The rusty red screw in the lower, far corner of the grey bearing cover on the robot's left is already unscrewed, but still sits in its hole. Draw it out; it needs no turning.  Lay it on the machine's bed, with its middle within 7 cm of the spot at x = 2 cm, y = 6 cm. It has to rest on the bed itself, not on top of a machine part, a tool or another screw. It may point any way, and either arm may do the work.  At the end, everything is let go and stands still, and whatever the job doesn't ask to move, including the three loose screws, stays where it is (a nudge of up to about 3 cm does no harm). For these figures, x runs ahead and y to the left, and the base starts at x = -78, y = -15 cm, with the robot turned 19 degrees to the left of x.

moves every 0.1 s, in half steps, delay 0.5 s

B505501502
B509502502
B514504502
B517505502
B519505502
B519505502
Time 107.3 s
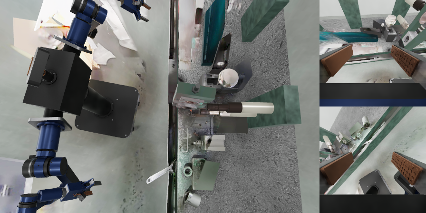C581 R417778180557582493437538432076 L483779434578562488485499401076 E500545

B519505502
B519505502
B519505502
B519505502
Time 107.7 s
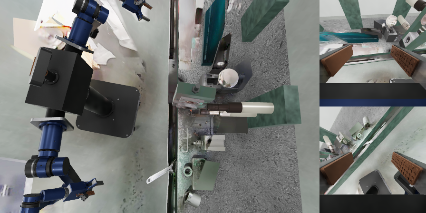C581 R421778181557582493437538432076 L486779435577562488486499401076 E500545

B519505502
B519505502
B519505502
B518505502
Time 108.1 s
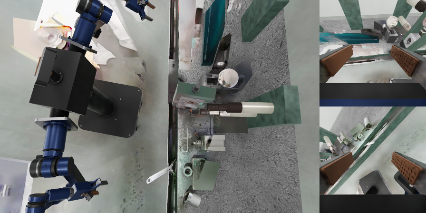C581 R427778181557582493437538432076 L491779435577562488486499401076 E500545

B518505502
B518505502
B519505502
B519505502
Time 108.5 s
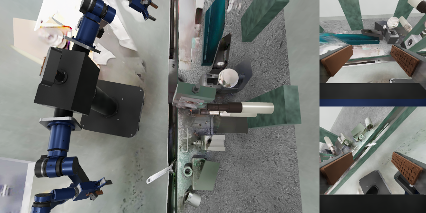C581 R432778181557582494438538432076 L496779436578562489486499401076 E500545

B519505502
B519505502
B519505502
B519505503
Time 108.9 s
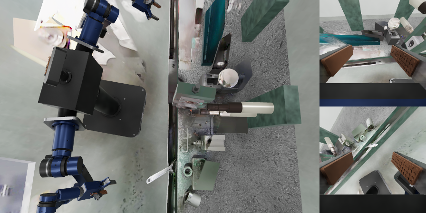C581 R438778182557582494438538431076 L500779436578562489487499401076 E500545

B519505503
B518505502
B518505502
B518505502
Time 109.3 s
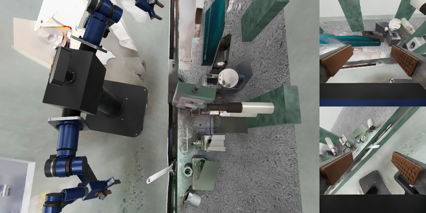C581 R443778182557582494438538431076 L505779437578562489487499401076 E500545

B519505502
B519505502
B519505502
B519505502
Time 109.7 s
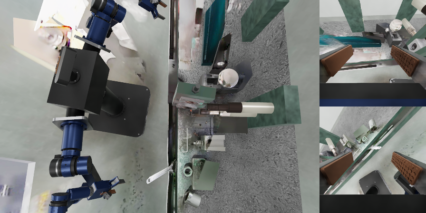C581 R449778183557582494438538431076 L509779438578562490488499401076 E500545

B519505502
B519506502
B519506503
B519505503
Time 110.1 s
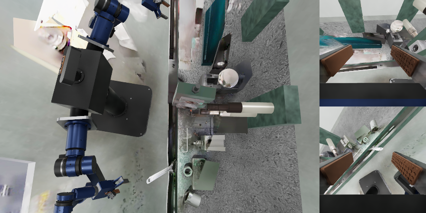C581 R454778183557582494439538431076 L514779439578562490488499401076 E500545

B518505502
B518505502
B518505502
B519505502
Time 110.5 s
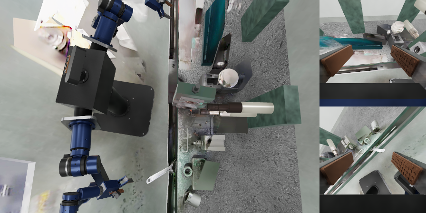C581 R459778184557582495439538430076 L518779439578562490488499401076 E500545

B519505502
B519505502
B519505502
B519505502
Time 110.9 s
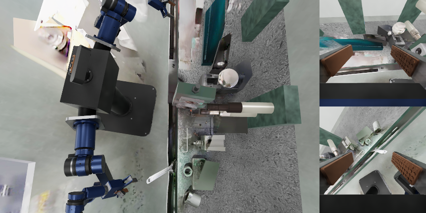C581 R465778184557582495439538430076 L523779440578562491489499401076 E500545

B519505502
B519505502
B519505502
B518505503
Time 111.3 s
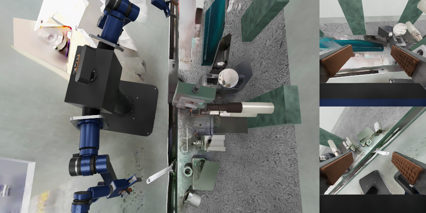C581 R471778185557582495439538430076 L528779441578562491489499401076 E500545

B518505502
B518505502
B514504502
B509503501
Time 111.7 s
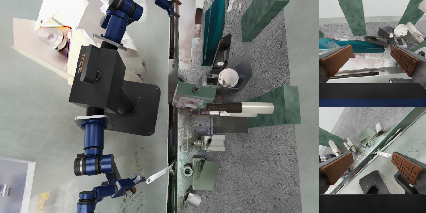C581 R477778186557582495440538430076 L532779442578562491489499401076 E500545

B505502501
hold
hold
hold
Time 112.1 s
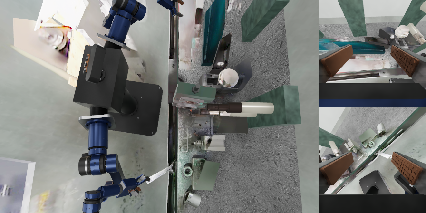C581 R482778186557582495440538429076 L536779443578562491490499401076 E500545

hold
R510500499516496496500
R520502495529492494500
R526502498535490493500
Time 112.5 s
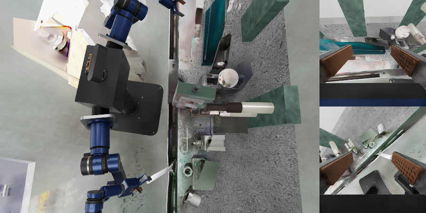C581 R483778186557582496440538429076 L537779443578562491490499401076 E500545

R526502496535490493500
R524504497533490493500
R524504497531488494500
R518502500520492495500
R522498501520492495500
R524504499526490496500
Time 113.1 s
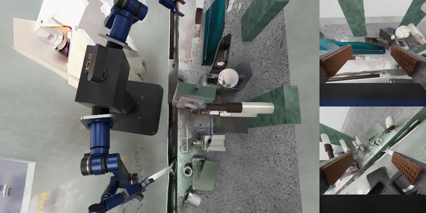C581 R487778186560578516446555436076 L537779443578562492490499401076 E500545

R520500499520492495500
R518504500520492497500
R524506501524488499500
R520504501520490499500
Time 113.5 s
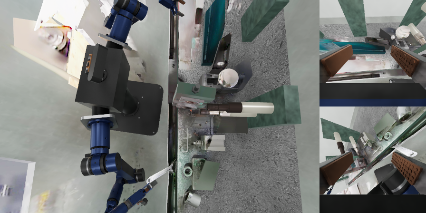C581 R492779185561570537453569445076 L537779443578562492490499400076 E500545

R522502501520490497500
R525504503522488499500
R525504503520490499500
R525504503520490499500
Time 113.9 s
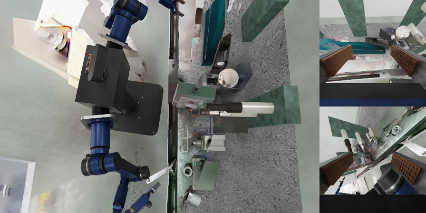C581 R497780185559562551458578453076 L537779443578562492490499400076 E500545

R525506505520488499500
R525506507520488499500
R515504504512492500500
R515504506510492501500
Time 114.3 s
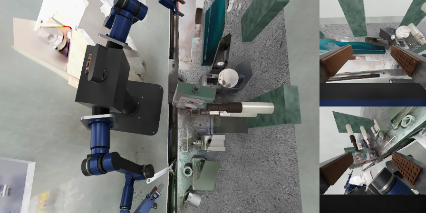C581 R502781185554551566463586464076 L537779443578562492490499400076 E500545

R521506509516490502500
R523506509518490502500
R519506507514492500500
R517506510512492500500
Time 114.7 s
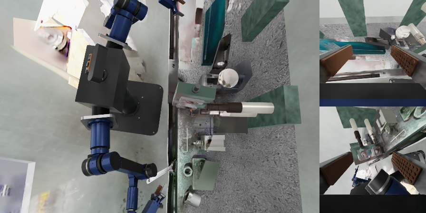C581 R507782186549542577465590473076 L537779443578562492490499400076 E500545

R520508513512490502500
R522508513513488504500
R522508513515488504500
R511504509508494501500
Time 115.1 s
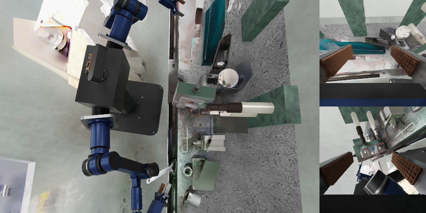C581 R511783188543533584466592481076 L537779443578562492490499400076 E500545

R510504511506494501500
R516506516510492503500
R519508518510490503500
R519508518511490505500
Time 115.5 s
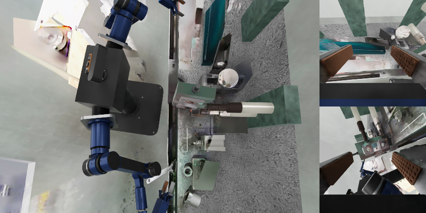C581 R516785191535525590464593488076 L537779443578562492490499400076 E500545

R516506514511492505500
R516506516508492503500
R517508518506490503500
R517508520508490503500
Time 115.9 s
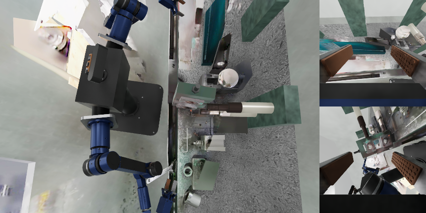C581 R519787194529520594463593492076 L537779443578562492490499400076 E500545

R517508520508492503500
R515508518508492503500
R515506518506492503500
R515508520507492505500
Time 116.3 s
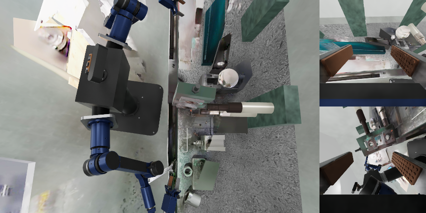C581 R522788197522514597461592496076 L537779443578562492490499400076 E500545

R515508522507492505500
R515508520506492503500
R515506520506494503500
R515506520505494503500
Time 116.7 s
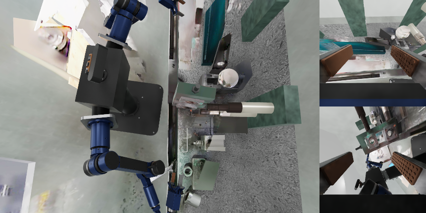C581 R525790201516509598458591499076 L537779443578562492490499400076 E500545

R513508520505494503500
R513508520505494503500
R513508522505494503500
R513506520505494503500
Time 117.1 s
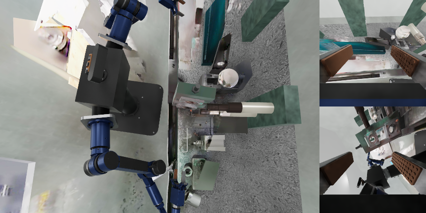C581 R529792206510504599456590501076 L537779443578562492490499400076 E500545

R513508520505494503500
R513508522505494503500
R513508522505496503500
R513508522502496502500
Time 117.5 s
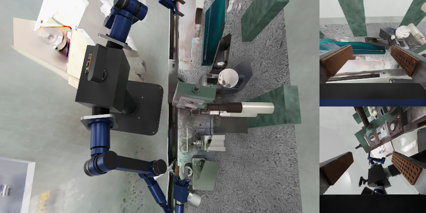C581 R532793210506501600453588502076 L537779443578562492490499400076 E500545

R511508521502496502500
R511506521503496504500
R511506523503496504500
R513508524503496504500
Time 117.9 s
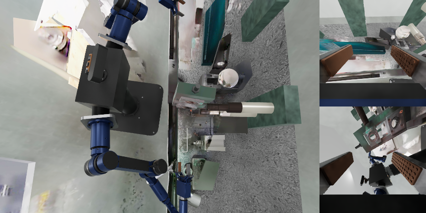C581 R535795215502497600450587503076 L537779443578562492490499400076 E500545

R511508523503496504500
R511506521502496502500
R511508523502498502500
R511508523503498504500
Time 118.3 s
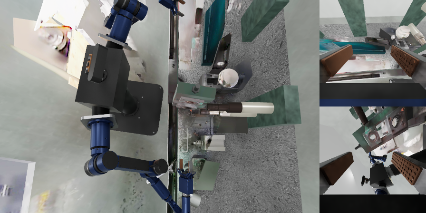C581 R537797220499496600448586503076 L537779443578562492490499400076 E500545

R511508523
R511506523502498502500
R511506523503496504500
R509508523501498504494
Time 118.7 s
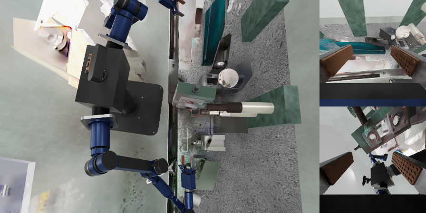C581 R540799225497494600446584503076 L537779443578562492490499400076 E500545

R509508523500498502494
R511508525502498502495
R511506523503498504500
R509508521
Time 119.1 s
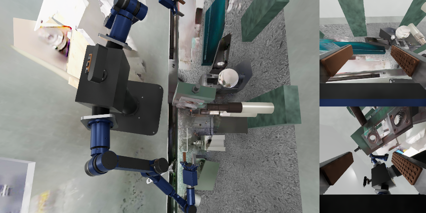C581 R542800230494492600444583504076 L537779443578562492490499400076 E500545

R509508523500498502500
R509508525
R509508523501500504500
R509508523
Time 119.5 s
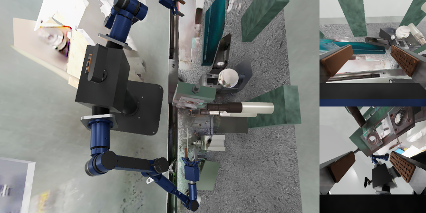C581 R545802235494491599442581504071 L537779443578562492490499400076 E500545

R509506523500498502500
R509506523501498504493
R509508523501500504493
R509508525500500502495
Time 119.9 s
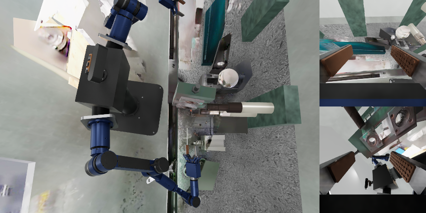C581 R547804240494491599440580503071 L537779443578562492490499400076 E500545

R509508525
R509506523501500504500
R509506523
R509508525
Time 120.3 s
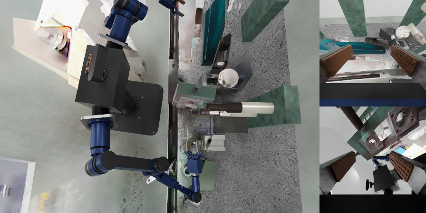C581 R549805245493491599439579503065 L537779443578562492490499400076 E500545

R507508523501500504500
R507508523
R509508523
R507508523501500504493
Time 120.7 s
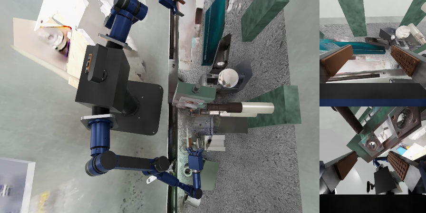C581 R552807250494490599437577504064 L537779443578562492490499400076 E500545

R507508523501500504493
R507508525500500502495
R507508525501500504500
R507508523
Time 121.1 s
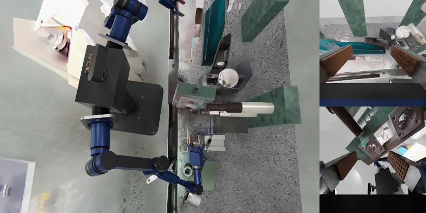C581 R553809256493490599435576504064 L537779443578562492490499400076 E500545

R507508521500502502500
R507508523
R508510527501500504500
R507510525
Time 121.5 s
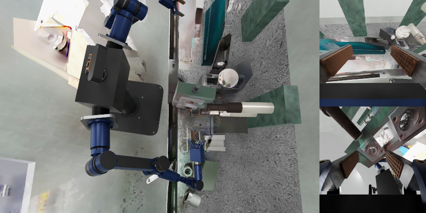C581 R555811261494489599433574504057 L537779443578562492490499400076 E500545

R507508519500502502500
R505508522501502504494
R505510524499502504494
R505510525499502504495
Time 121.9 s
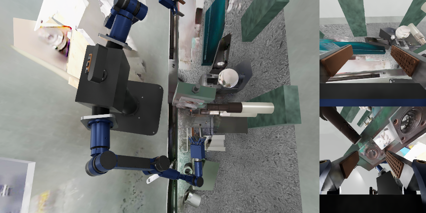C581 R557813267495489599431572505057 L537779443578562492490499400076 E500545

R504510528
R504510526500502502500
R505510522501502504500
R503512524501502504500
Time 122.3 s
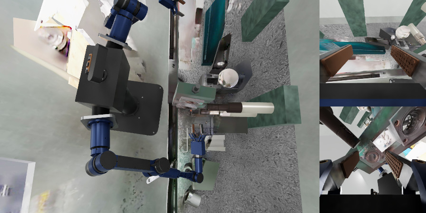C581 R559815271497490599430571505052 L537779443578562492490499400076 E500545

R503512524501502504500
R503512524501502504500
R503512522499502504500
R503516520497502506493
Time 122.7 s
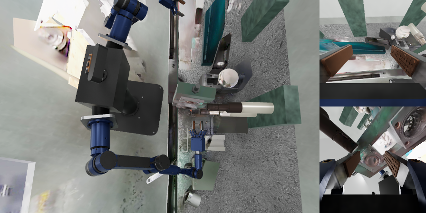C581 R560817276499490599428569506052 L537779443578562492490499400076 E500545

R502520518497504506493
R500520518495504507495
R498512512497504505500
R497510508495506505500 L507488495
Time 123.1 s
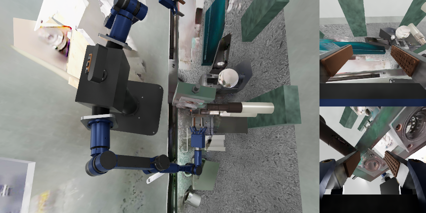C581 R561819281501490599426567508052 L537779443578562492490499400076 E500545

R499522506491508507500 L496506501
R497514494493506507500 L496508501
R498520498491508507493 L498508500
R496524503487510508493
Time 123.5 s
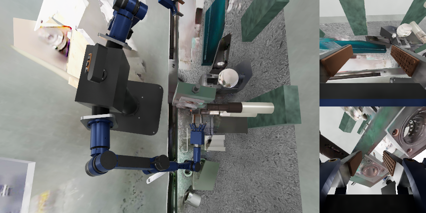C581 R561823286503492600423564507045 L537779444579561492491498400076 E500545

R496516499491508505500
R494516497489510506500
R494524499483514508500
R494516497487510508500
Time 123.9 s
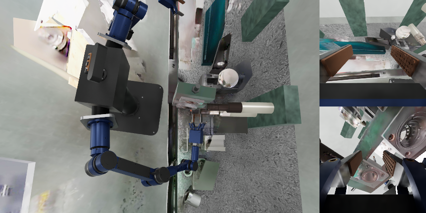C581 R561828288509499600420559508043 L537779444578562492491498400076 E500545

R494516497485512506494
R494524497481514509494
R494516497485512508495
R494516499483512506500
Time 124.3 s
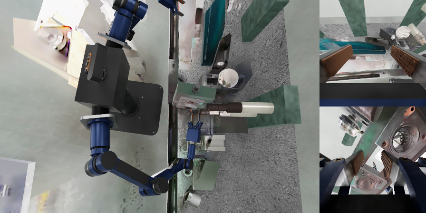C581 R560834288518511598417556509039 L537780444578562492491498400076 E500545

R492524499479514509500
R492514499485512506500
R492512501483512506500
R492522501477514509500
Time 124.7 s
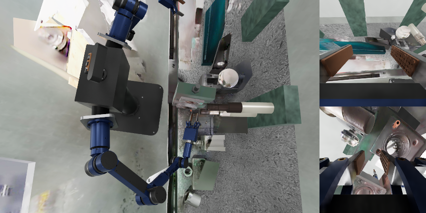C581 R559839288526524594415552510033 L537780444578562492491498400076 E500545

R494512501485508506500
R494510501485510506500
R494520499477514507500
R493510505485508506500
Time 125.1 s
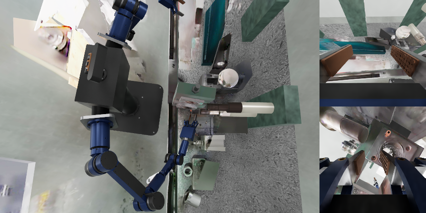C581 R557844288534540585413549511033 L537780444578562492491498400076 E500545

R495508505487508506500
R494516501481510507500
R493512505481508507500
R495510507485508506500
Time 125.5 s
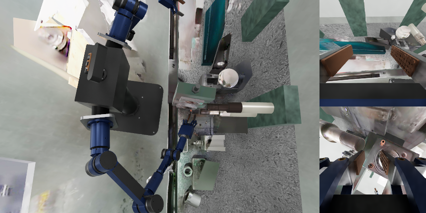C581 R556849287538554575412545512033 L537780444578562492491498400076 E500545

R497510508485508506500
R497510506484508504500
R495506507488506504500
R497502504494502503500
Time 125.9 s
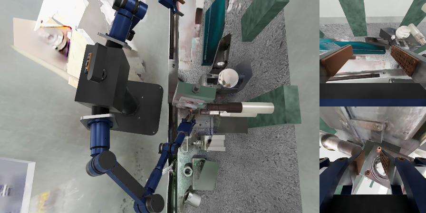C581 R555852287541566563410543513033 L537780444578562492491498400076 E500545

R499502506492502503500
R498508502488506504500
R499504506490504503500
R499504506492504501500
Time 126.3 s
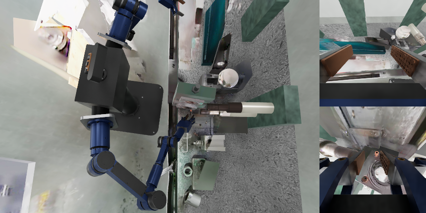C581 R554855287541574553410540514033 L537780444578562492491498400076 E500545

R499504504492504501500
R499504504492502503500
R501502504494502503500
R499502504494502501500
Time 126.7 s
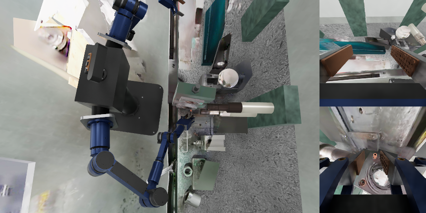C581 R554856288541578547409539514033 L537780444578562492491498400076 E500545

R498504502494504501500
R499504504494504503500
R499502504494502503500
R499502504494502501500
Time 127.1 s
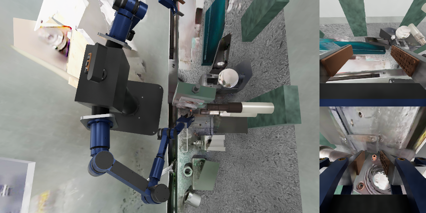C581 R554857288541582541409538515033 L537780444578562492491498400076 E500545

R500502502494502501500
R498502502494502503500
R498502502494504503500
R499504504494504501500
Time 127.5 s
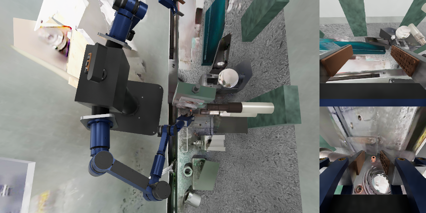C581 R554858289541584536409538515033 L537780444578562492491498400076 E500545

R499504504494502501500
hold
hold
hold
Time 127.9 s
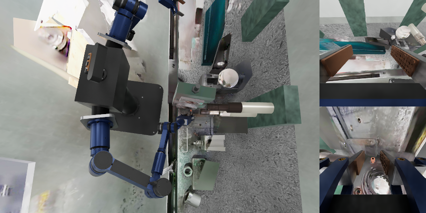C581 R553859289540586531408537515033 L537780444578562492491498400076 E500545

hold
R505504507
R508510515
R507512519
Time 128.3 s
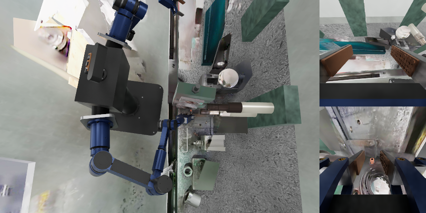C581 R553860289540587528408537516033 L537780444578562492491498400076 E500545

R508512517
R506506511
R503506510
R506508511
R503506508
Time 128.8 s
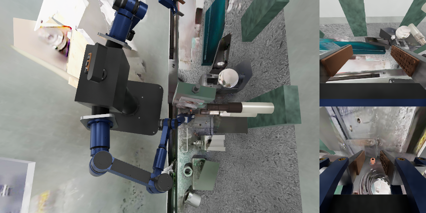C581 R555862292540587528409537516033 L537780444578562492491498400076 E500545

R503504508
R503506508
R503504508
R503504506
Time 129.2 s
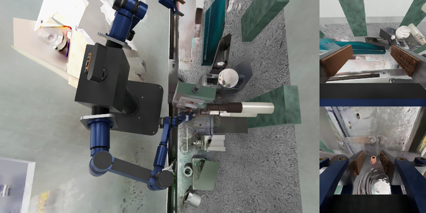C581 R557863294541587528409538515033 L537780444578562492491498400076 E500545

R501502504
R500502502
R500500502500500500466
R500498502500500500466
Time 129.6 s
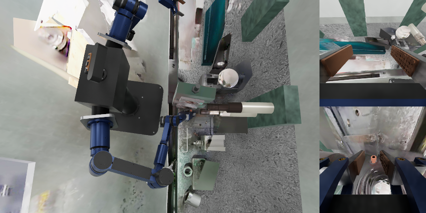C581 R557864295541587528409538516033 L537780444578562492491498400076 E500545

R500498500500500500480
R500500500500500500489
R500500500500500500489
R500498500500500500489
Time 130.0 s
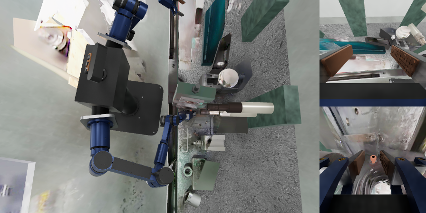C581 R557865296540587528409537516020 L537780444578562492491498400076 E500545

R502498498
R499500496
R499500494
R499500490
R499498494
R499498494
R499498494
R499500494
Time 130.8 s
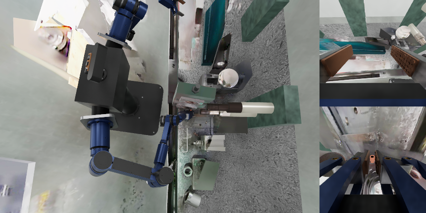C581 R557865296540587528408537515011 L537780444578562492491498400076 E500545

R499500494
R499498494
R499498496
R501498496
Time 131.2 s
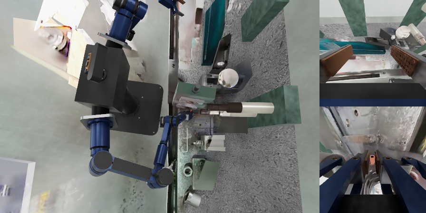C581 R557865295540587528408537515011 L537780444578562492491498400076 E500545

R499498494
R499500494
R499500496
R499498496
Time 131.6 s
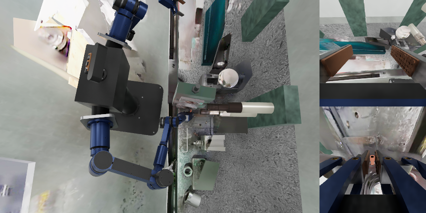C581 R556865294540587528408537515011 L537780444578562492491498400076 E500545

R499498494
R499498494
R499498496
hold
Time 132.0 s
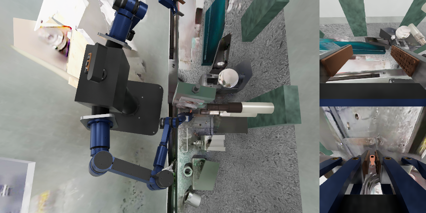C581 R556865293540587528408537515011 L537780444578562492491498400076 E500545

hold
hold
hold
R502502488503512504490
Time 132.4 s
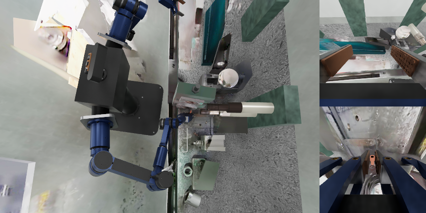C581 R556865292540587528408537515011 L537780444578562492491498400076 E500545

R505506475505526507490
R502504484504518503490
R506506483504516503490
R511510474505524507490
R506506485503516506490
R506506485505516505490
R510510481507526507490
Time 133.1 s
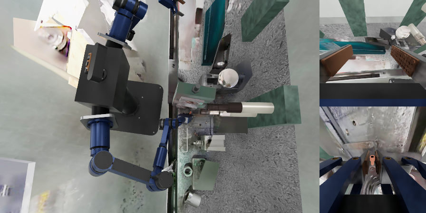C581 R556866289540588527410534527011 L537780444578562492491498400076 E500545

R506506487503518504490
R506508487503516506490
R512514482507524507490
R509508489504516503490
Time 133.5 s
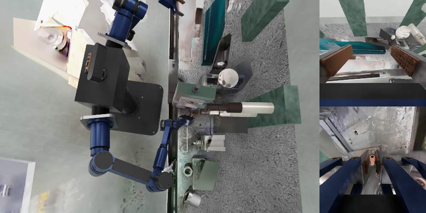C581 R558868285540589523413528541011 L537780444578562492491498400076 E500545

R507508489503516506490
R512514484505526507490
R509508491504516503490
R507510491505516505490
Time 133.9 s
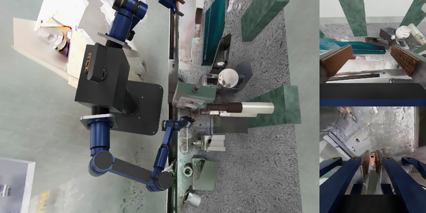C581 R561870281540590520421523557011 L537780444578562492491498400076 E500545

R512516484507526507490
R509508489504516503490
R507510491503516506490
R512516486505526507490
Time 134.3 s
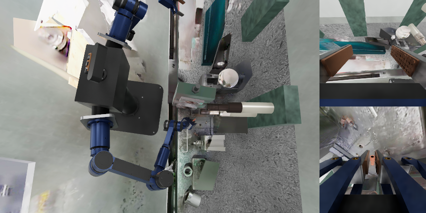C581 R562872278539590517428518567011 L537780444578562492491498400076 E500545

R509510493504516503490
R509512493505516505490
R511516490505524507490
R507512493503516506490
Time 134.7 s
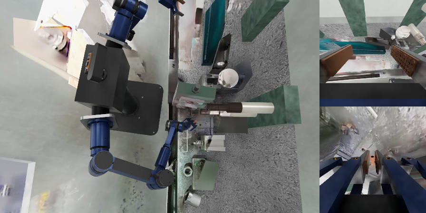C581 R564875276537592515439512579011 L537780444578562492491498400076 E500545

R505512495505514505490
R509514493505518505490
R509514493504518503490
R504506497502510502490
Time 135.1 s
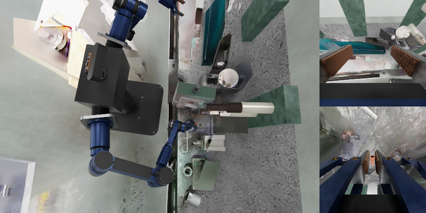C581 R566879273535593513453506588011 L537780444578562492491498400076 E500545

R502506498500504502490
R506510497502504502490
R505512495500504502490
R504510497500504502490
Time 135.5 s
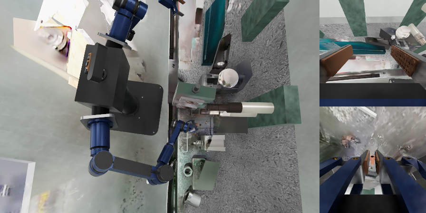C581 R568881272534593511464502593011 L537780444578562492491498400076 E500545

R504506499
R504506497
R502508498
R502508498
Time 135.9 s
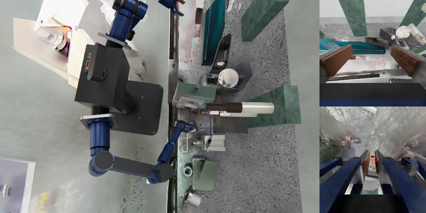C581 R570883271533594511467501595011 L537780444578562492491498400076 E500545

R502506498
R502504500
R502504500
R502504498
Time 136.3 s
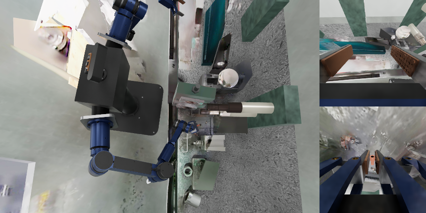C581 R570885271533594511468500595011 L537780444578562492491498400076 E500545

R502504498
R500504500
R500504500
R502504500
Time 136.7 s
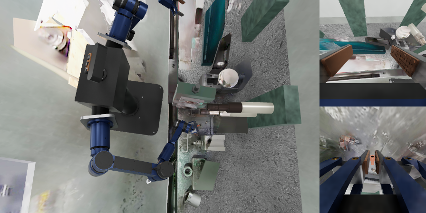C581 R571886270533594511468500595011 L537780444578562492491498400076 E500545

R500504500
R500504500
R502504500
hold
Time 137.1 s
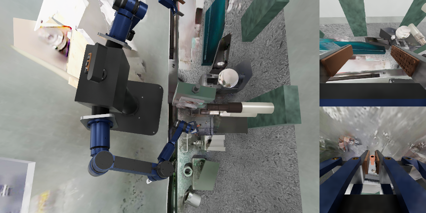C581 R571887270533594511468500595011 L537780444578562492491498400076 E500545

R500504500
R500504500
hold
hold
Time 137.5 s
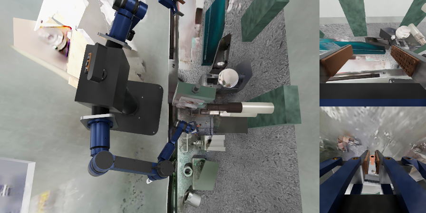C581 R571888270533594511468500595011 L537780444578562492491498400076 E500545

hold
hold
R500500500500500500514
R500500498500500500514
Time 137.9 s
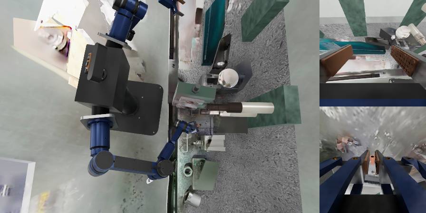C581 R571889270533594511468500595011 L537780444578562492491498400076 E500545

R500498500500500500512
hold
hold
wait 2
R500494498
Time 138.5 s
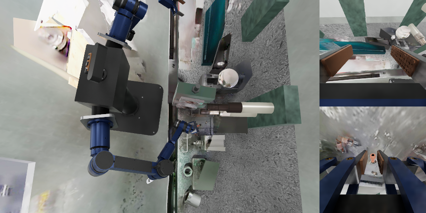C581 R571889270533594511468500595023 L537780444578562492491498400076 E500545

R500488498
R496480499
R496472499
R498472498
R498472498
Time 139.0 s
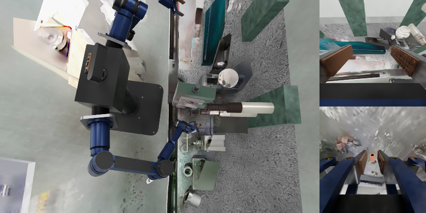C581 R571889271532594511468500595023 L537780444578562492491498400076 E500545

R498476498
R498476498
R496472499
R496476499
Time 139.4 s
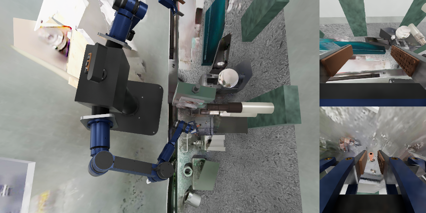C581 R570885271532594511468500595023 L537780444578562492491498400076 E500545

R500488498
R500496500
hold
hold
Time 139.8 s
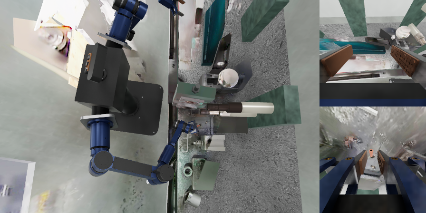C581 R569879270532594511468500595023 L537780444578562492491498400076 E500545

hold
hold
hold
hold
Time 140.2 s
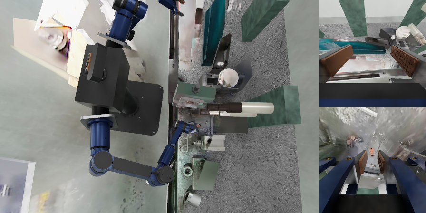C581 R568878270532594511468500595023 L537780444578562492491498400076 E500545

hold
hold
hold
hold
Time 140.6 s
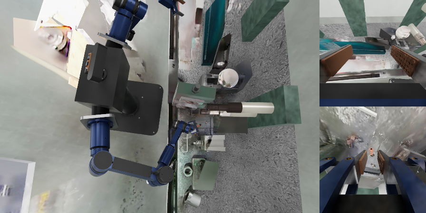C581 R568878270532594511468500595023 L537780444578562492491498400076 E500545

hold
hold
hold
hold
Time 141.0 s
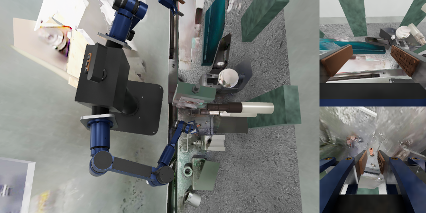C581 R568878270532594511468500595023 L537780444578562492491498400076 E500545

done
